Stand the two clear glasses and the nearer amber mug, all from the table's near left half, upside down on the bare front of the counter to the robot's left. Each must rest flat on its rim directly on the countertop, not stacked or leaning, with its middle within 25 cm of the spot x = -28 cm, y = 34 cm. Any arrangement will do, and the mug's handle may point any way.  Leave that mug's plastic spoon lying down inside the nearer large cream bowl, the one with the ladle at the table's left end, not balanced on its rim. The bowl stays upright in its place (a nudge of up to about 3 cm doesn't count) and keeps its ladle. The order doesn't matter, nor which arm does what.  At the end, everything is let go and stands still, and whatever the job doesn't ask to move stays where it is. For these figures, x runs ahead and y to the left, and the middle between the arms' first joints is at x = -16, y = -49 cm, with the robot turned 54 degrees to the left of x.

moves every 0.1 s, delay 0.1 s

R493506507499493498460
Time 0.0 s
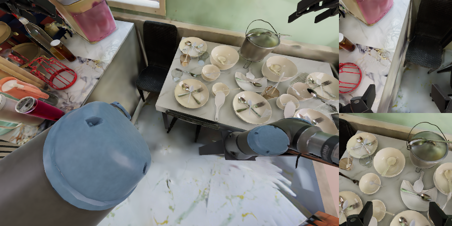C568 R617561357500586550600501498087 L394561363498587549600503499087

R485513514499487495460
R473524526498476491460
R466529531498471489461
R462533536497466488477
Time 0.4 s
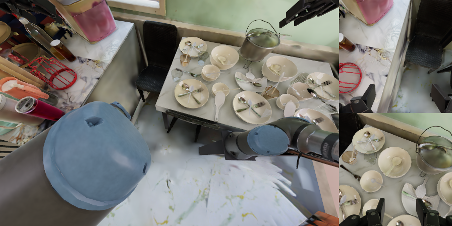C568 R611566363497587549598494518049 L394561363498587549600503499087

R462533535497467488483
R463534535497466488500
R463533535498466488500
R463533535498466488500
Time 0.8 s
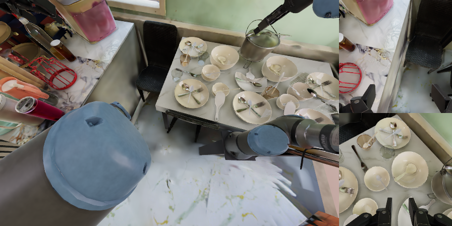C568 R598578376491590542580482557029 L394561363498587549600503499087

R462532535498467488500
R462532535497467487500
R462532536497466488500
R462532536497466488500
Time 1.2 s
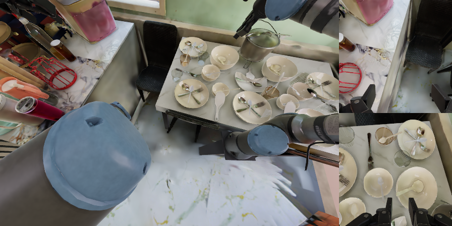C568 R584590388489593535546474585029 L394561363498587549600503499087

R463532535498466488500
R463532535498467488500
R463532536498466488500
R463532536497467488500
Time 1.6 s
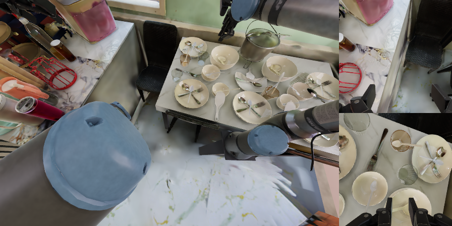C568 R569603403490596526497474596029 L394561363498587549600503499087

R463532536498466487500
R463532535497467487500
R463533535497466488500
R463533536497467488500
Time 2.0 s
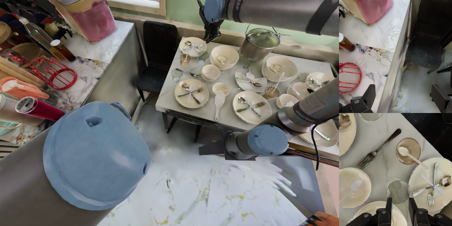C568 R556615416496598519454481587029 L394561363498587549600503499087

R464533536498466488500
R463533536498467488500
R463533535497466488500
R469528529498472490500
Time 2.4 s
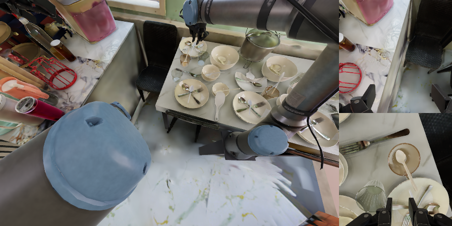C568 R543627429503599516420493560029 L394561363498587549600503499087

R475522524498477491500
R487512512499489495500
R494505506499495498500
hold
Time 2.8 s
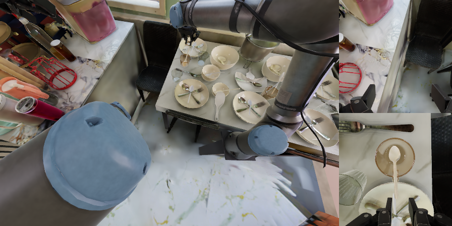C568 R537632435508599515410501543029 L394561363498587549600503499087

hold
hold
hold
R502510501500499500500
R504521502500497500500
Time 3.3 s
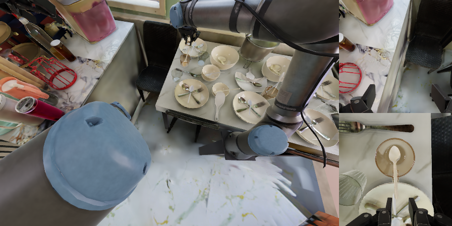C568 R537633435507599515410500543029 L394561363498587549600503499087

R506532503500495500500
R506535504500495500500
R505527503500496500500
R503518502
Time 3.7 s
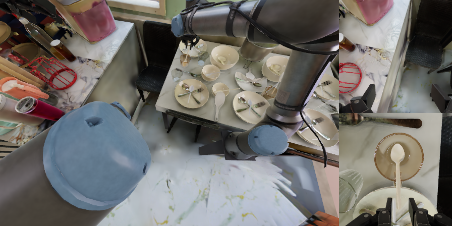C568 R539644436507599516407500538029 L394561363498587549600503499087

R502508500
R501505500
hold
hold
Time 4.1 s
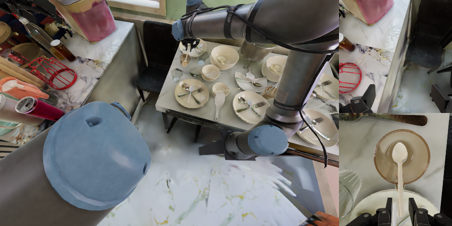C568 R540646436506599516407500537029 L394561363498587549600503499087

hold
R500500500500499500470
R500500500500500500470
R500500500500500500472
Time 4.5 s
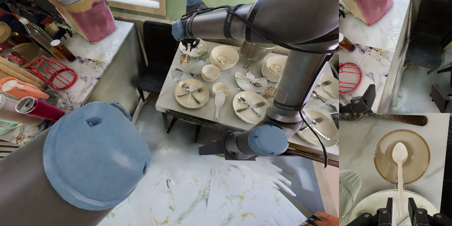C568 R540646436506599516407500536011 L394561363498587549600503499087

R500500500500500500489
R500489501500500500492
R501479503500500500492
R504453506500502500492
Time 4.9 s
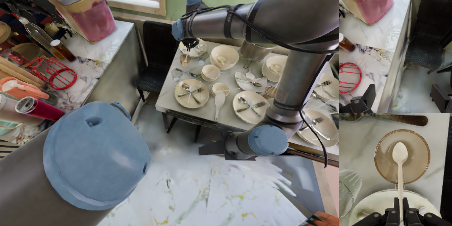C568 R540643436507599516407500537008 L394561363498587549600503499087

R507436508500503501492
R520437501500514504492
R532452494500524507492
R542476487499533508492
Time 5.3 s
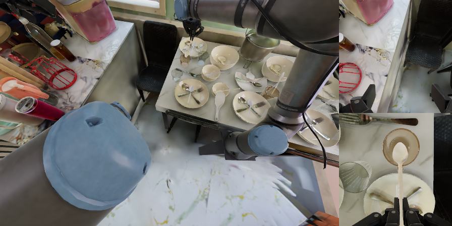C568 R546624437505599514414497550008 L394561363498587549600503499087

R542489485499534508492
R542500483498534509492
R542500483499534509492
R542502483499534509492
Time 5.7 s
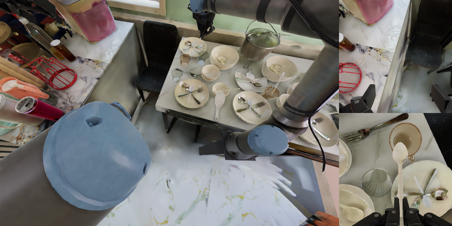C568 R559622432501599512439491578008 L394561363498587549600503499087

R542502483499535508492
R542502483499535509492
R542501483499534509492
R542502483499534509492
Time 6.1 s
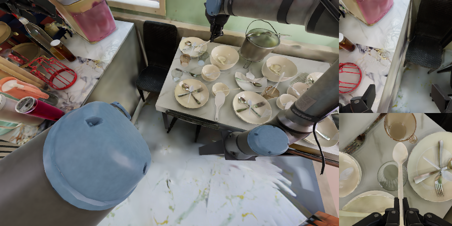C568 R576623425494599511484488598008 L394561363498587549600503499087

R542501483499534509492
R542502484499535509492
R542501483499534509492
R542502484498534509492
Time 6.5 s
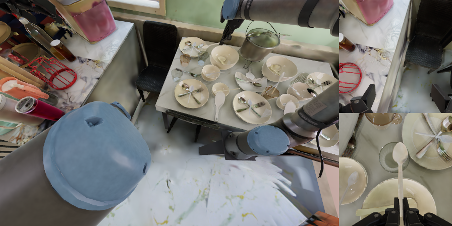C568 R590624420489598513523490597008 L394561363498587549600503499087

R542502483498534509492
R542507484499535508492
R542512483499535508492
R532522487499526506492
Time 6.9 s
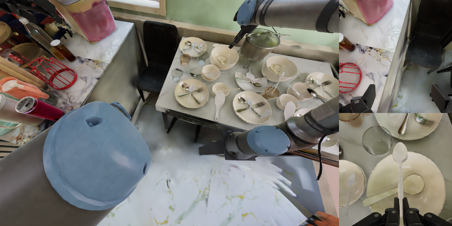C568 R607627413485597518567497574008 L394561363498587549600503499087

R522529491499517505492
R508522497500507502492
R504510498500503501492
hold
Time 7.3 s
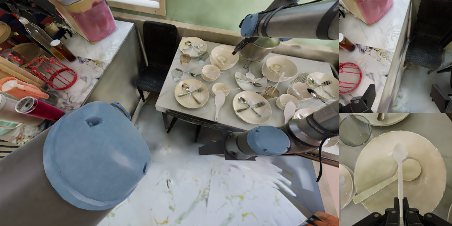C568 R612634411483597520577500564008 L394561363498587549600503499087

hold
hold
hold
R500514501
R499529502
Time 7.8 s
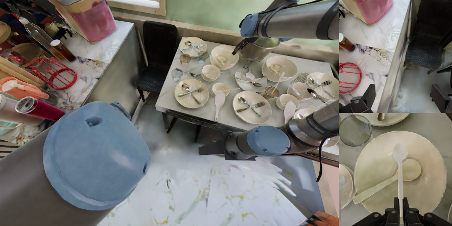C568 R612635411483597520577500564008 L394561363498587549600503499087

R499545503
R498549503
R498539502
R499525501
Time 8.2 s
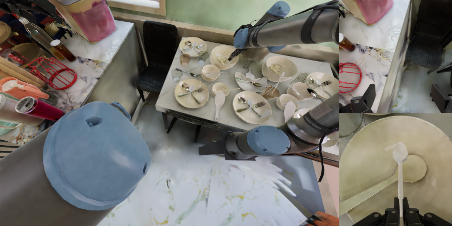C568 R612649412483597520577500564008 L394561363498587549600503499087

R500510501
R500505501
hold
hold
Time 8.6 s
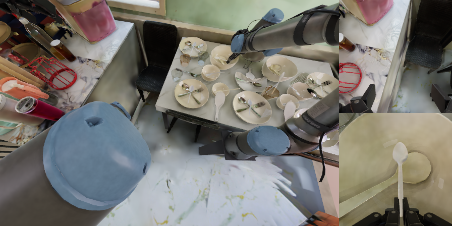C568 R612653412483597520577500564008 L394561363498587549600503499087

hold
R500500500500500500522
R500500500500500500522
R500485500500500500522
R500471500500500500511
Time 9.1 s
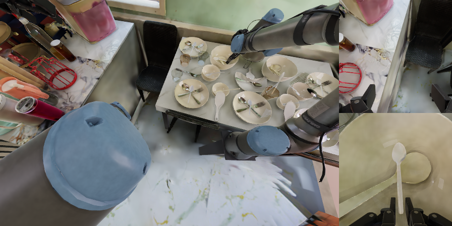C568 R612653412483597519577501564030 L394561363498587549600503499087

R496448501501501500500
R492437501501502499500
R469444503502507497500
R450461505502511496500
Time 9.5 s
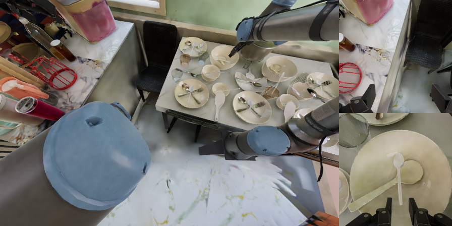C568 R610635412485597521578499562030 L394561363498587549600503499087

R433486506503515495500
R431497506503515494500
R428505506503516493500
R429505506503516493500
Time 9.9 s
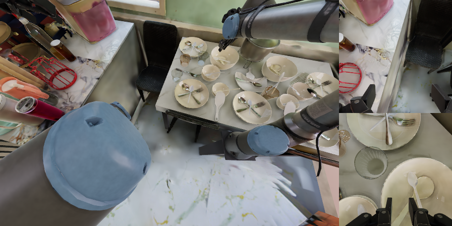C568 R584630415497596526589490545030 L394561363498587549600503499087

R429507506503516494500
R430508506503515494500
R447518504502511496500
R465525503502508497500
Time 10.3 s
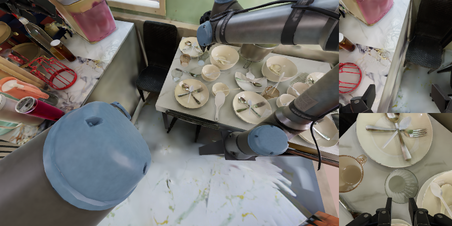C568 R562632417508595529594483529030 L394561363498587549600503499087

R487521501501503499500
R494509500
hold
hold
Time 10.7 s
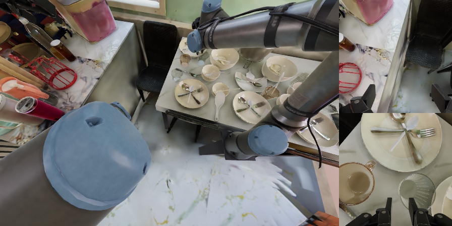C568 R556638418511595530595481525030 L394561363498587549600503499087

hold
R502510503
R503520507
R504531511
R504533512
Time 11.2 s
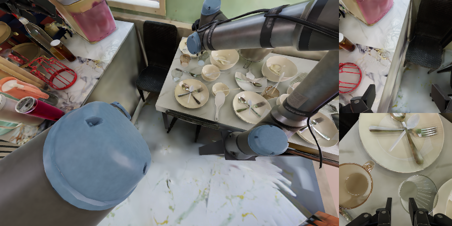C568 R557643420511595530595481525030 L394561363498587549600503499087

R503526509
R502517506
R501507502
R501504501
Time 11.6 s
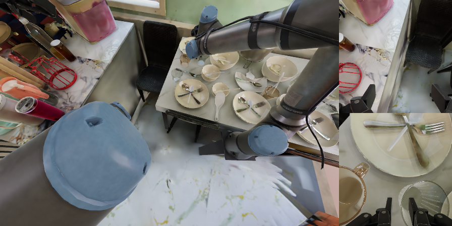C568 R557650422511595530595481525030 L394561363498587549600503499087

hold
hold
R500501500500500500470 L506504502501499496500
R500500500500500500470 L511508505502498491500
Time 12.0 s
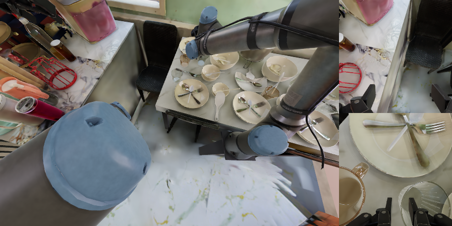C568 R557651423511595530595481525028 L395561363498587549600503499087

R500500500500500500471 L520515508503497484500
R500500500500500500488 L525518510504496481500
R500484500500500500494 L529521511504496478500
R500469500500500500494 L529520512504495478500
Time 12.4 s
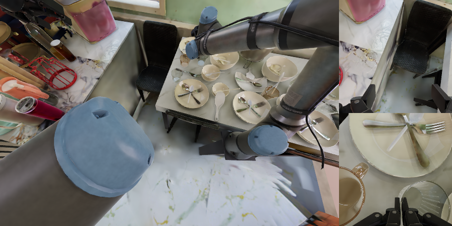C568 R558650422511595529595481525006 L403567366515583553598481503087

R497442500500500501494 L528520512504495478500
R495429500500500502494 L529520511504495479500
R477429497497500512494 L528520511505496479500
R461441493495500520494 L528520512505496479500
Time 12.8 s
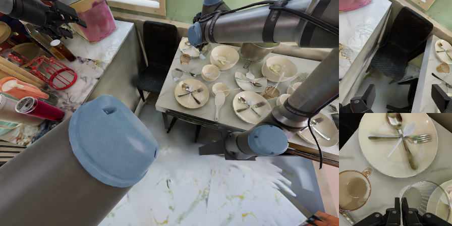C568 R555628422508596528596485525006 L414575370533574559589454507087

R447460490493501527494 L527519512505496478500
R445470489493501528494 L528519512504495478500
R444478489493500529494 L528519511504495478500
R445479489493500529494 L528520512504495479500
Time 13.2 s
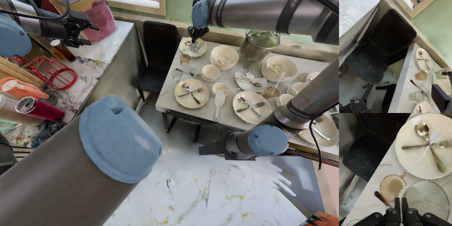C568 R538617418478595521596516524006 L422581374547561564575434508087

R445479489493500528494 L528519512504496479500
R445479489493500528494 L529519512504496478500
R445480489493500528494 L528520511504496478500
R445480489492500528494 L528520511505496478500
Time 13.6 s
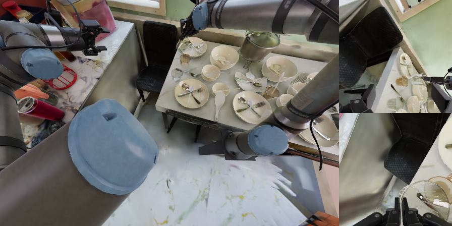C568 R516609414442581512581555521006 L434588379558541571551414507087

R445480489492500528494 L526519511504496480500
R465487493495500518494 L519513507503497486500
R464487492495500518494 L514511507501498488500
R480492495497500510494 L512508504502498491500
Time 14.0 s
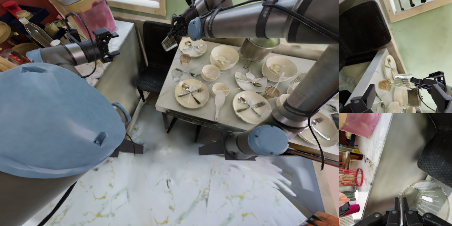C568 R501603411423564507564575517006 L440593382561526574534406505087

R465487492495500518494 L513510507501498489500
R480493495497500511494 L513508505502498490500
R484495496498500508494 L510507504501499492500
R479492495497500510494 L510507503501499493500
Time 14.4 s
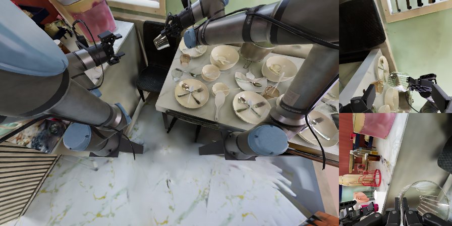C568 R492600409413550504550586513006 L445597384562516577521402503087

R480492496498500510494 L513508504501499491500
R465486492495500518494 L518511512501498489500
R480491496498500511494 L520510513502498489500
R465486493495500518494 L528513521503497486500
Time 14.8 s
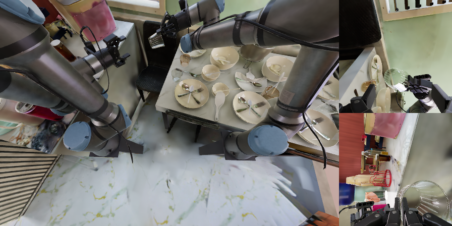C568 R484597408407537503537592510006 L450599387562509578512401502087

R472488494496500515494 L528510524502498489500
R469488493495500516494 L528507528501499493500
R485494497498500507494 L522501528
R493497499500500503494 L521501528
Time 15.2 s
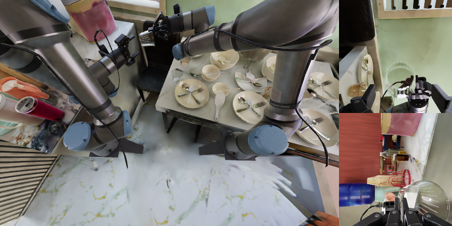C568 R473593406402518502519598504006 L460602396561500579500400500087

L518500524
R500498500 L515500519
L510501512
L507501509
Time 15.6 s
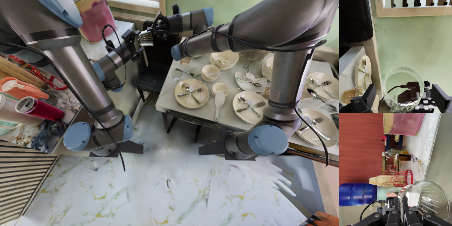C568 R473593406402518502518598505006 L466602404561500579500400500087

L503501504
L501500502
hold
hold
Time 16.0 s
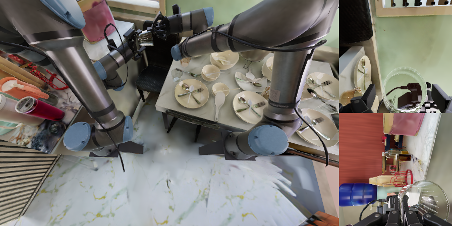C568 R473593406402518502519598505006 L467602405561500579500400500087

L499500499500500500460
L498499498500500500460
L498499498500500500460
L499498499500500500460
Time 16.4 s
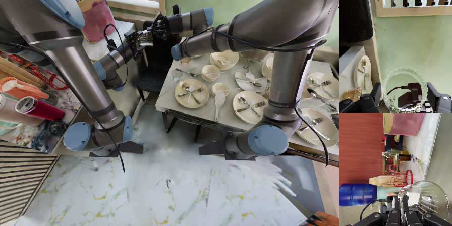C568 R473593406402518502519598505006 L466602404561500579500400500064

L501499500500500500460
L501499500500500500460
L500500500500500500460
hold
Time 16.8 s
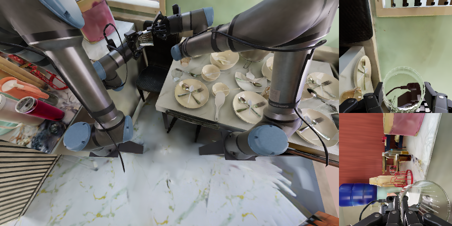C568 R473593406402518502518598505006 L466602404561500579500400500064

hold
R499499500500500500524
R499499500500500500524
R514499503500500500523 L486501500499500502490
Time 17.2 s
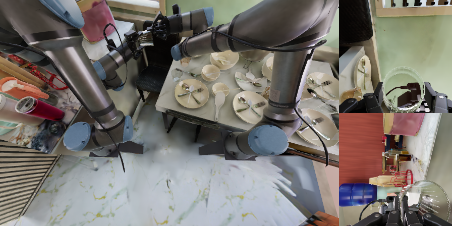C568 R473593406402518502518598505018 L466602404561500579500400500064

R528501507499500500512 L472502500499500504490
R544507506501500493500 L454505510497500513490
R548514501503500486500 L447508520495500521490
R538520491506500478500 L443509528494500526490
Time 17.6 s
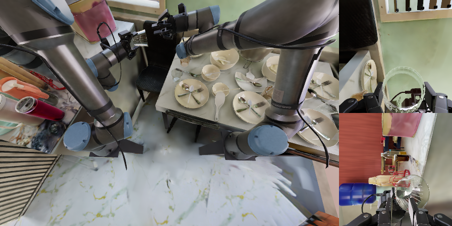C568 R486595407403526502526596506029 L453604408560512579514401504064

R523522485507500476500 L444510529494500527490
R510524480507500474500 L446510530494500526490
R509524479507500474500 L446510531494499527490
R509524479507500473500 L447509531494499527490
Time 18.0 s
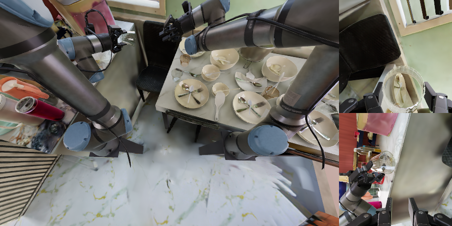C568 R492601402414550505551585513029 L435607417554534577541410511064

R509524478507500473500 L447509531494500527490
R510525479507500473500 L447509530494500527490
R510525479507500474500 L447510530494500526490
R510524479507500474500 L447510531494500527490
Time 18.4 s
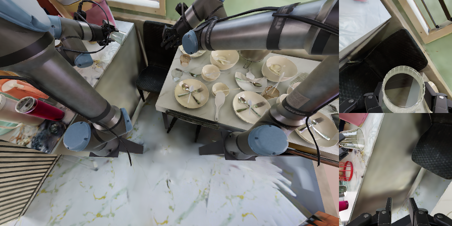C568 R495611393438578511578559520029 L414611430535558574572433518064

R510524479507500474500 L448511531493500527490
R510524479507500473500 L449511531493500527490
R510524479507500473500 L448510531493500526490
R510523479506500473500 L448511531494500526490
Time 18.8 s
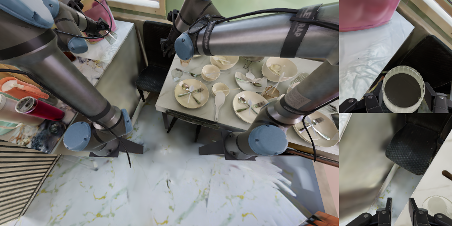C568 R499619386467593519593528524029 L395615441513572568590462523064

R510523479506500474500 L448513531494500526490
R510527479507500474500 L454530528494500524490
R510532479507500474500 L458543526494500522490
R508537484505500479500 L475549516496500514490
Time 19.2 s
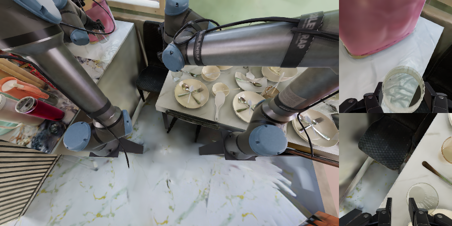C568 R502628378498596527597495525029 L377625451490578562597492525064

R506538489504500484500 L487543509498500507490
R503525495502500493500 L498525502
R502513497501500496500 L500512501
R502502500
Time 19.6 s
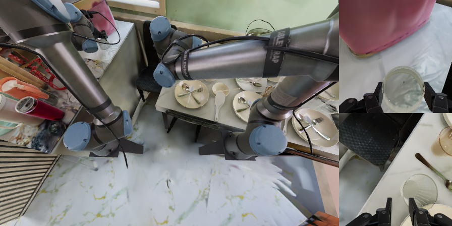C568 R503637375511595530595481525029 L374636453485578561597499525064

R502502500
hold
hold
R503511504 L500508500
R505520508 L500515500
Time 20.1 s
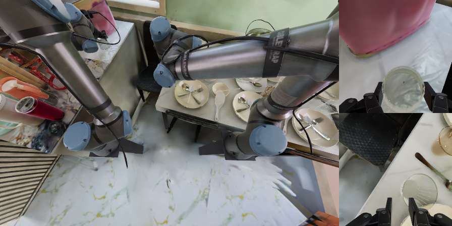C568 R503638375511595530595481524029 L374636453485578561597499525064

R507530511 L500519500
R507533512 L500517499
R506526509 L500512499
R504518507 L500508499
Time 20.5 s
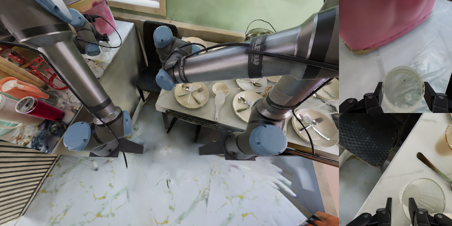C568 R505647379512595530595481524029 L374641453485578561597499525064

R502507502 L500504500
R501504501 L500504500
L500504499
L500504499
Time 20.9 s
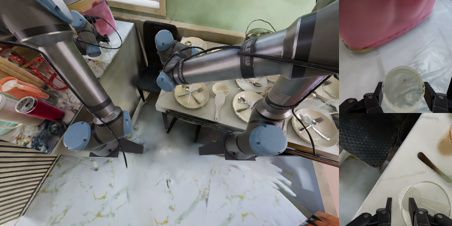C568 R506651380512595530595481524029 L374642454485577561597499525064

L500504499
L500504499
L500504499
L500504499
L500504499
L500504499
R500500500500500500470 L500504499500500500524
R500500500500500500470 L500504499500500500524
R500500500500500500471 L502491493499500500523
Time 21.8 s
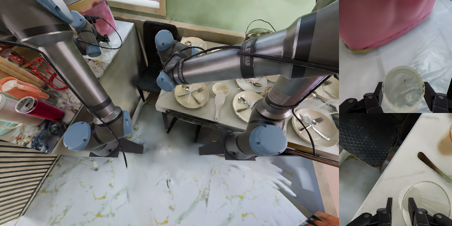C568 R506651380512595530595481524012 L374642454485577562597499525069

R500500500500500500488 L503477488499500500518
R500485500500500500494 L509456478501500498505
R500469500500500500494 L513446473502500495500
R498444501500500503494 L527453466504500487500
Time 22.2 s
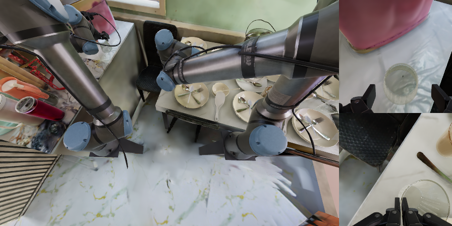C568 R506646380512595530595480524006 L377631447487578562597496525087

R497431502499500504494 L537466464505500480500
R490432508497500514494 L546481463506500475500
R483443513494500521494 L545483465507500474500
R479460517493500528494 L546487465507500474500
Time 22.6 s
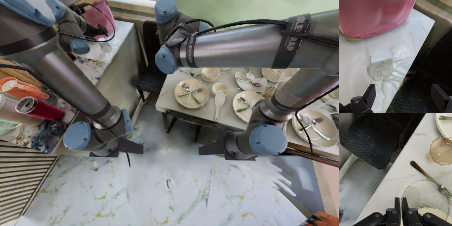C568 R503624382498597526597495525006 L392621434509574566592468523087

R477468517493500528494 L545486465507500475500
R478477517493500528494 L546486465507500475500
R478480516493500528494 L545485466507500475500
R478481516493500528494 L545486466507500474500
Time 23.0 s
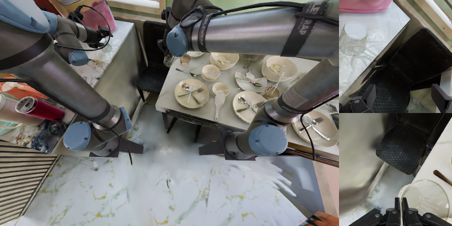C568 R495614388464592517592531524006 L408616421531562572577439519087

R478481516493500528494 L545485466506500475500
R479482516492500528494 L545486465506500475500
R479481517492500528494 L545485465507500475500
R479480517492500528494 L545486465507500474500
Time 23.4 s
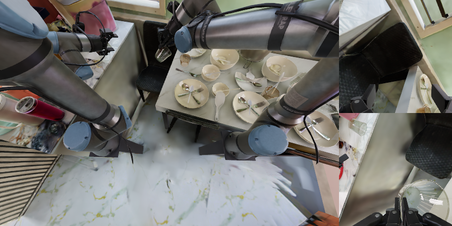C568 R487607394434574510575564519006 L425611409548543576553416514087

R479480517493500527494 L545486465507501474500
R479480516493500528494 L545487465506501474500
R479480516493500528494 L543487467506500476500
R487488511495500518494 L529492478504500484500
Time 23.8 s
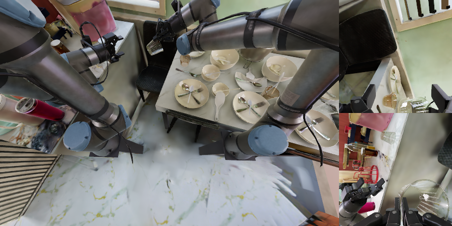C568 R479599400412547504547587513006 L441606396559519579524403506087

R487488511495500517494 L530493485503500486500
R493493506497500510494 L522495492502501490500
R487488511495500518494 L537492489504500483500
R490490508496500514494 L534494503503500488500
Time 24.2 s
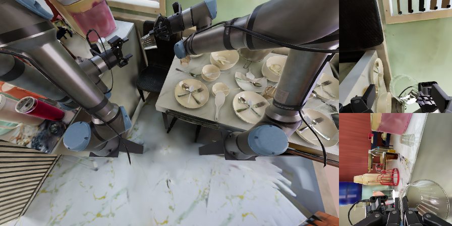C568 R476596403405533502533594509006 L449604392561508579510401503087

R489490510496500515494 L539495515503500490500
R495495504498500507494 L530498526
R498498502499500503494 L524499527
L518500523
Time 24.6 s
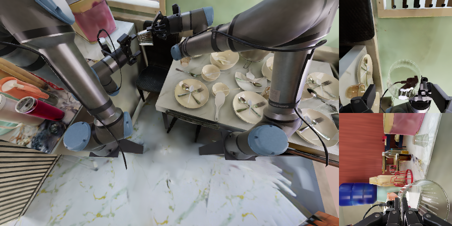C568 R473593406402518501518598505006 L461603398561500579500400500087

L515500519
L509500512
L507500508
L502500504
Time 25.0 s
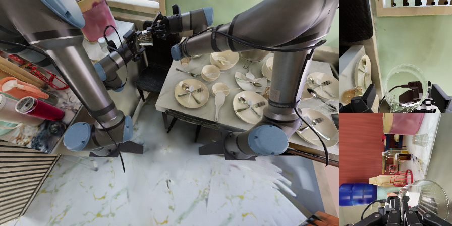C568 R473593406402519501519598505006 L466603404561500579500400500087

L502500502
hold
hold
hold
L499497499499500500460
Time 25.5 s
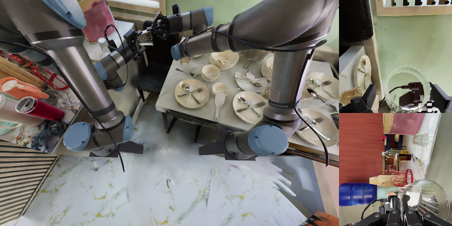C568 R473593406402519501519598505006 L467603405561500579500400500087

L498494499499500500460
L498494498500500500460
L498497499500500500460
L499499499500500500460
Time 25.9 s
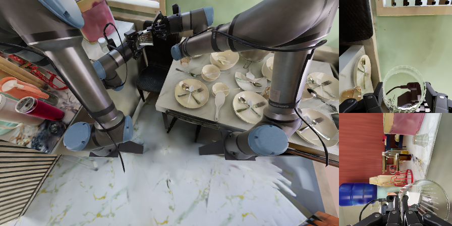C568 R473593405402518501518598505006 L467601404561500579500400500065

L499499500500500500460
L499499500500499500460
hold
R500501501500500500524
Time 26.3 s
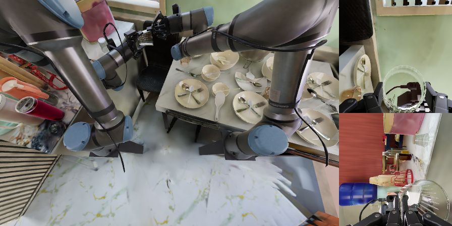C568 R473593405402518501518598505006 L466601404561500579500400501065

R500501501500500500524
R514501505500500500524 L485500499500500502490
R528501508500500500512 L472501497500500504490
R546508512501500493500 L452506502497500514490
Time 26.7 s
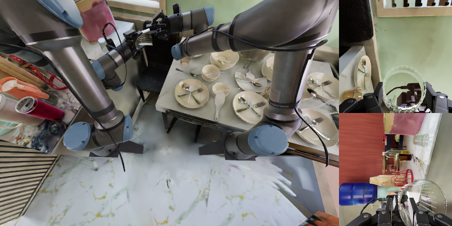C568 R477593407402518501518598505029 L462601404561502579502400501065

R552513512503500487500 L443509507495500521490
R544520509506500479500 L438510512494500527490
R531522505507500476500 L440510512494500526490
R521524502508500473500 L442511513494500527490
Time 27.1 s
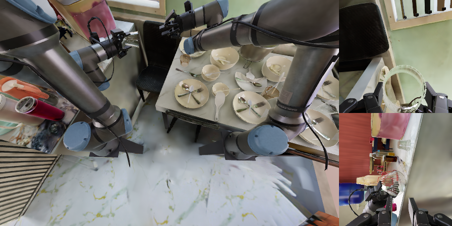C568 R492598410407536503536593509029 L444605407558522579526404507065

R520524502507500473500 L442511513494500526490
R519525502507500473500 L442510515494500527490
R519525502507500473500 L443510515494500527490
R518524502508500474500 L443510515494500527490
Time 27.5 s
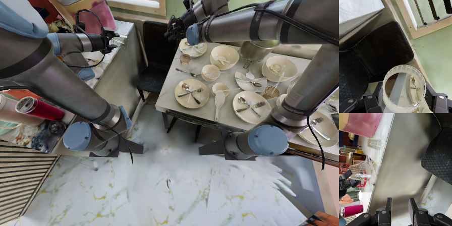C568 R500607411424565507565574516029 L423609412547546576556418515065

R519523502507499474500 L443511514494500526490
R519523503507499474500 L443510514493500526490
R519522503507500473500 L443510515493500526490
R519523503508500473500 L443510515493500527490
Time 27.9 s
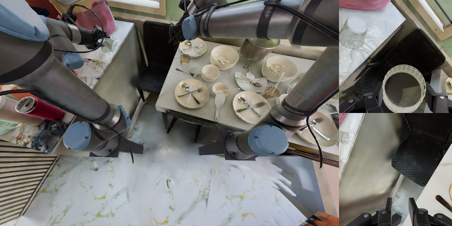C568 R508617412453587514587543522029 L399613418525566571582447521065

R519522502507500473500 L443511515494500527490
R519523503507499474500 L444513514494500527490
R519523503507500474500 L443514515493500526490
R519530503507500474500 L449529514494500524490
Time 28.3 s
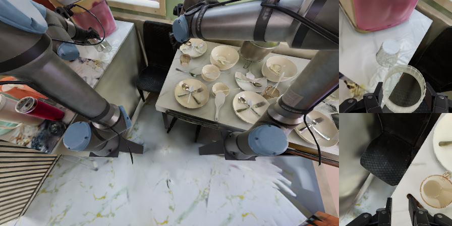C568 R515626413484596523596510525029 L378618423500576565595479524065

R519533503507500473500 L453542513495500521490
R514537502505500479500 L472549507497500513490
R511538501504500485500 L486544503498500506490
R505526499501500493500 L499526501
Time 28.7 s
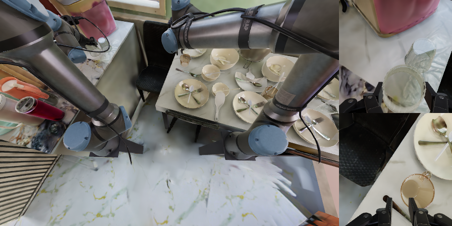C568 R521638414511595529595482524029 L366633427485578561597498525065

R502512499501500497500 L500512501
hold
hold
hold
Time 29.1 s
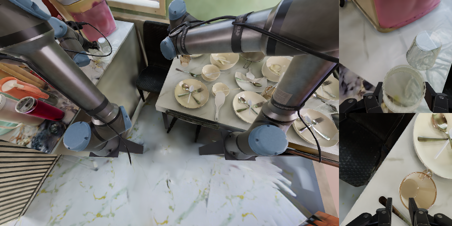C568 R521641414513594530595479524029 L366636427485578561597498525065

hold
R501510504 L501508500
R503520508 L501515500
R505530512 L501519500
R505533512 L500517499
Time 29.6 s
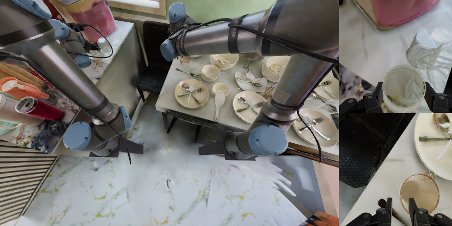C568 R522646416513594531595479524029 L366640427485578561597499525065

R504526509 L500512499
R503518506 L500508499
R502508502 L500504500
R501505501 L500503500
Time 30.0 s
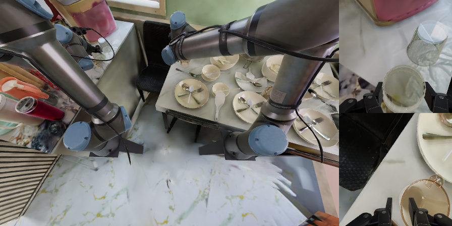C568 R523653418513594530595479524029 L366643427485578561597499525065

L500502499
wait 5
L500501500
L500502500
L500503500
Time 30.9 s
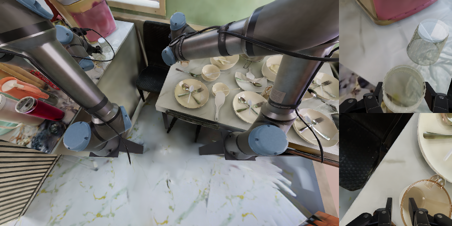C568 R523653419513594530595479524029 L366643427485578561597499525065

L500504500
L500500500
hold
L500499500
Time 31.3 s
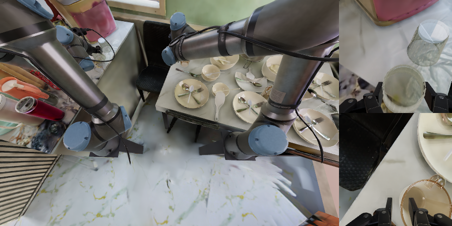C568 R523653419513594530595479524029 L366643427485577562597499525065

L500498501
L500497500
L500498500
L500498501
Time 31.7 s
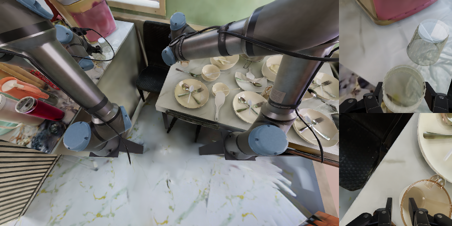C568 R523653419513594530595479524029 L366643427485578561597498525065

L500499501
hold
R500500500500500500470 L500499500501500501523
R500500500500500500470 L500499500501500500523
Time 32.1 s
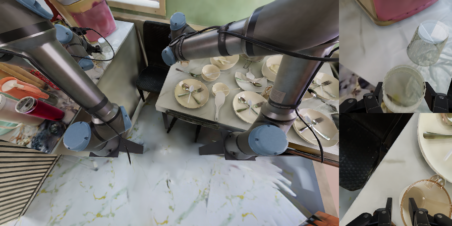C568 R523653419513594530595479524028 L366643427485578561597499525065

R500499500500500500471 L501487495501500500523
R500499500500500500488 L503475489500500500517
R500484500500500500495 L509455480501500498505
R500469500500500500495 L515446474501500496500
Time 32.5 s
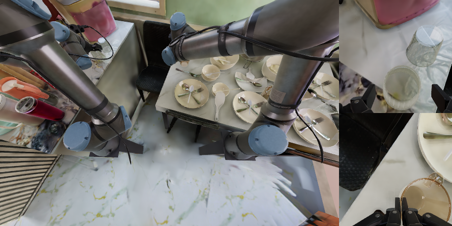C568 R523653418513594530595479524005 L367637425485577562597498525087

R497443500500500502495 L530453473503500487500
R495429500499500503495 L542466476505500480500
R485429497497500513495 L551482479507500474500
R475439494495500521495 L552484480507500474500
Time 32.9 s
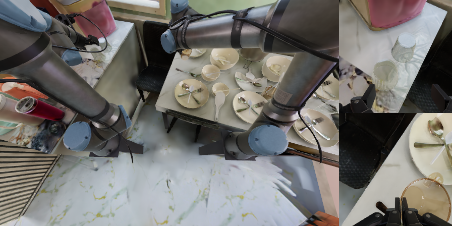C568 R522634418511595529595482524005 L378622416499576565595480524087

R468457492493500528495 L552487480507500475500
R467465492493500528495 L551486481506500475500
R468474492493500528495 L551487481506500475500
R468475491493500528495 L550486481506500475500
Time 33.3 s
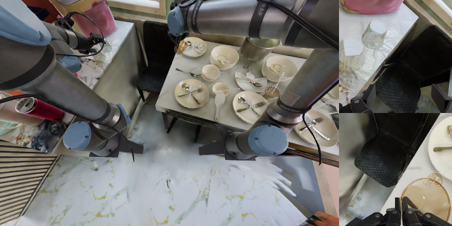C568 R510618415475595520595520524005 L399616408525565571581445521087

R468477492493500528495 L551486481507500475500
R468477491493500529495 L551486481507500475500
R468477492493500528495 L551486481507500474500
R468478491492500528495 L551486481507500474500
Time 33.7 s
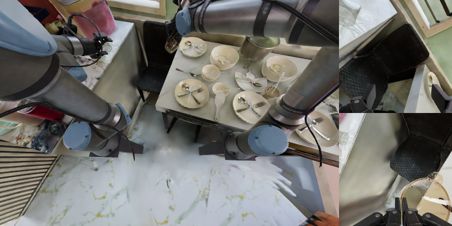C568 R498610412443581512581554521005 L418611401544548576559421515087

R468478492492500528495 L550486481507500474500
R468478491492500528495 L551487481507501475500
R468478491493500528495 L549487481506501476500
R480486494496500518495 L533492487504501484500
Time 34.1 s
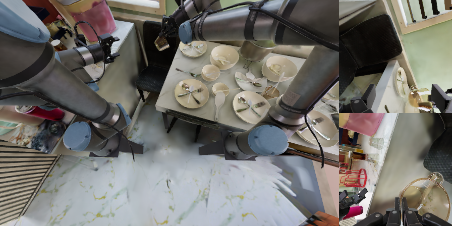C568 R486601409418557505557581515005 L436606395556525579532405507087

R481487494495500518495 L529493489503500485500
R489491497497500510495 L521495492502500490500
R480486495495500517495 L534493494503500485500
R488490497498500510495 L526494498503500490500
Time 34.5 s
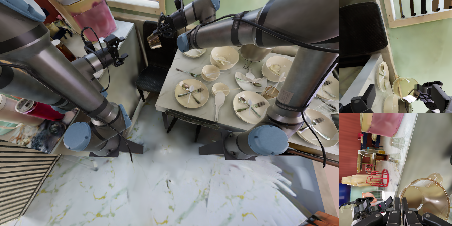C568 R481598408409542503542590511005 L445603391559513580516401504087

R479485494495500518495 L540492500504500484500
R484487495496500515495 L537494510503500489500
R482487495496500516495 L540496520502501491500
R492493498498499507495 L527499528
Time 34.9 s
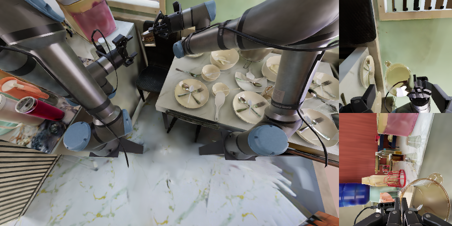C568 R474593406403523502523597506005 L459601395560501580501400500087

R495497499499499503495 L524500527
L518500523
L515500519
L509500512
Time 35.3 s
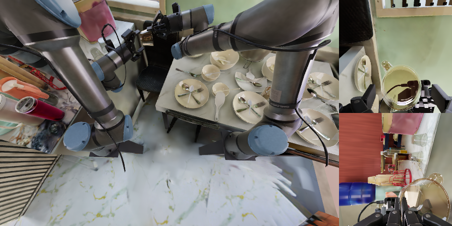C568 R473593406402521501521598505005 L466601403561500580501400500087

L506500508
L503501503
L501500501
L500501500
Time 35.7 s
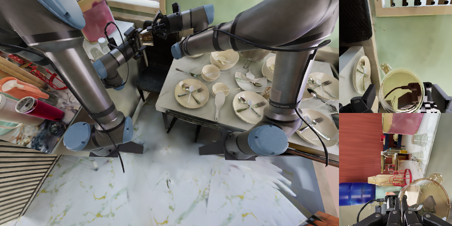C568 R473592406402520501520598505005 L468601405561501580501400500087

hold
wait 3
L499499499500499500460
L498498498500499500460
L499498498500500500460
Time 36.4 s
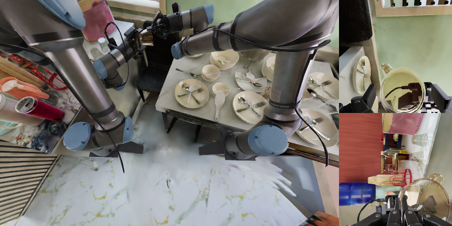C568 R473592406402520501520598505005 L467601405560501580501400500071

L500499498500501500460
L501498499500501500460
L501498499500500500460
L501498499501500500460
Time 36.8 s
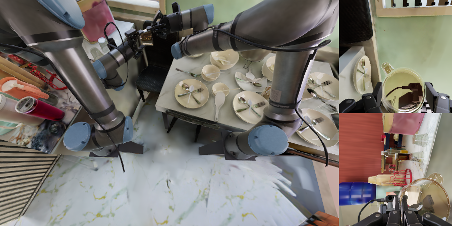C568 R473592406402520501520598506005 L467601405560501580500400501068

L501498499
L501498499
hold
hold
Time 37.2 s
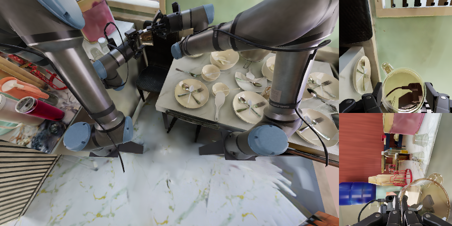C568 R473592406402520501520598506005 L467601405560500580500400500068

R501501500500501499525
R501501500500501499525
R509502502500500500525 L487500497500500502490
R516500504500500500512 L472502495499500504490
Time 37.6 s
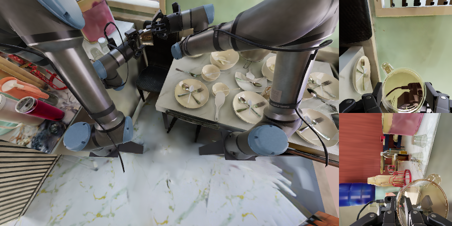C568 R473592406402521501521598506023 L467600405560500580501400500068

R530500508 L449507494496499513490
R537500510 L438510495494500520490
R536499509 L432512496494500526490
R529499507 L436512497494500525490
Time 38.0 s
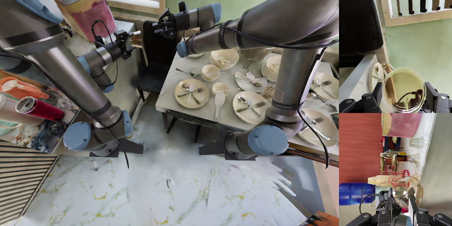C568 R485592409402521501521598505030 L446604403558518579522403506068

R515499503 L459509498496500517490
R507499501 L459509498496499517490
L453511498495500520490
L436512497494500527490
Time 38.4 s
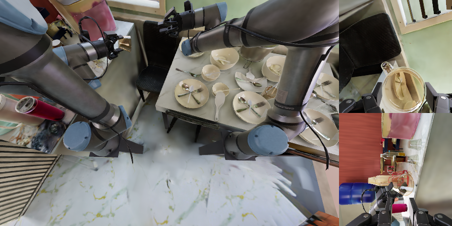C568 R489592410402521501521598505030 L432607403553533578541410511068

L436513498493500527490
L436513498493499527490
L437513498493499527490
L437513498494500527490
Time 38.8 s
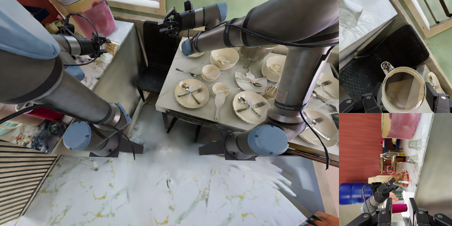C568 R489592410402521502521598505030 L409612402537555575569430518068

L437513498494500527490
L436513498493500527490
L436513498493500526490
L436515498493500526490
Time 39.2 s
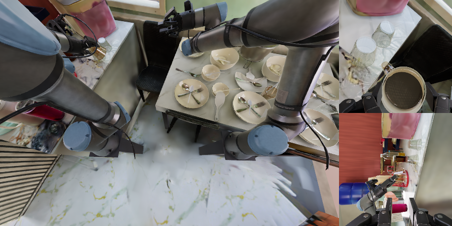C568 R489592410402521502521598506030 L383617401513572569590463523068

L436516498493500526490
L443531498493499524490
L449545498494499521490
L470551498497500513490
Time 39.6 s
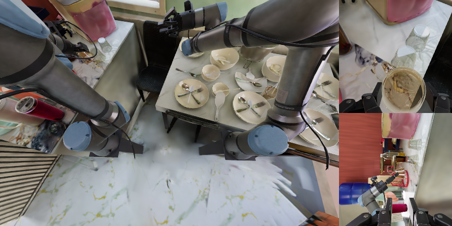C568 R489592410402521502521598506030 L362626401489577563597493525068

L486546499498500506490
L498527499
L499513499
hold
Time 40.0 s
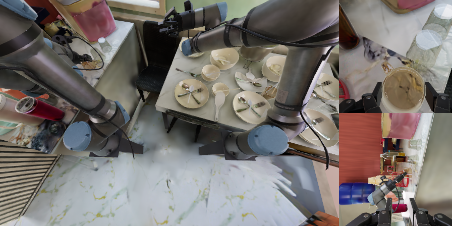C568 R489592410402521502521598506030 L358638401485577562597499525068

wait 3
L501507500
L501515500
L500518500
L500517500
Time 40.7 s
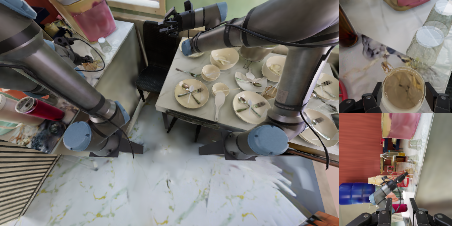C568 R489592410402521502521598506030 L358642401485577562597499525068

L500511500
L500508500
L500504500
L500503500
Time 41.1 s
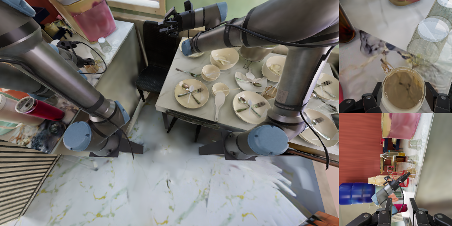C568 R489592410402521502521598506030 L358645401485577562597499525068

hold
hold
hold
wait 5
L500501500500500500520
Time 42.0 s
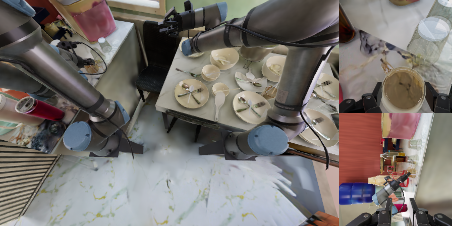C568 R489592410402521502521598506030 L358645401485577562597499525068

L500501500500500500520
L501489495500500500520
L502477490500500500514
L504457483
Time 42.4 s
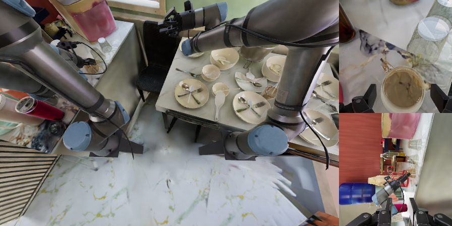C568 R489592410402521502521598506030 L358643400485577562597499525086

L505447479
L505448480
L504458484
L501477492
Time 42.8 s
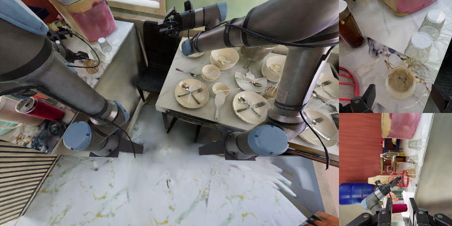C568 R489592410402521502521598506030 L361625392485577562597499525087

L500489497
hold
hold
hold
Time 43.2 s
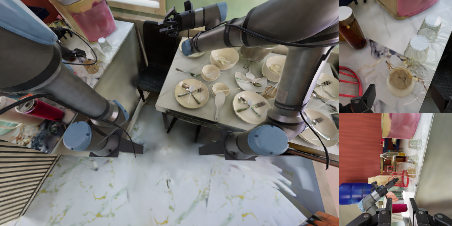C568 R489592410402521502521598506030 L361623391485577562597499525087

hold
hold
hold
hold
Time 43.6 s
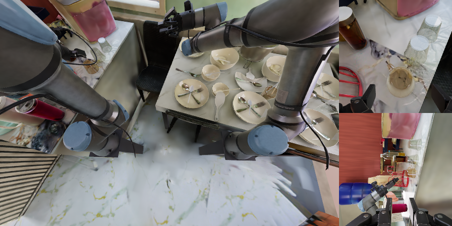C568 R489592410402521502521598506030 L361623391485577562597499525087

hold
hold
hold
hold
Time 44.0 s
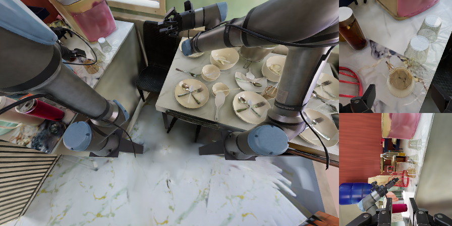C568 R489592410402521502521598506030 L360623392485577562597499525087

hold
hold
hold
hold
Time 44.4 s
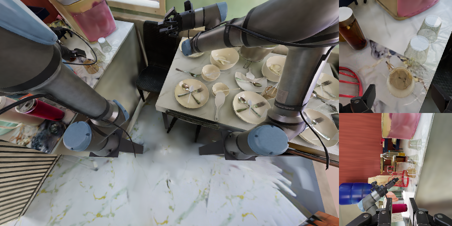C568 R489592410402521502521598506030 L360623392485577562597499525087

done
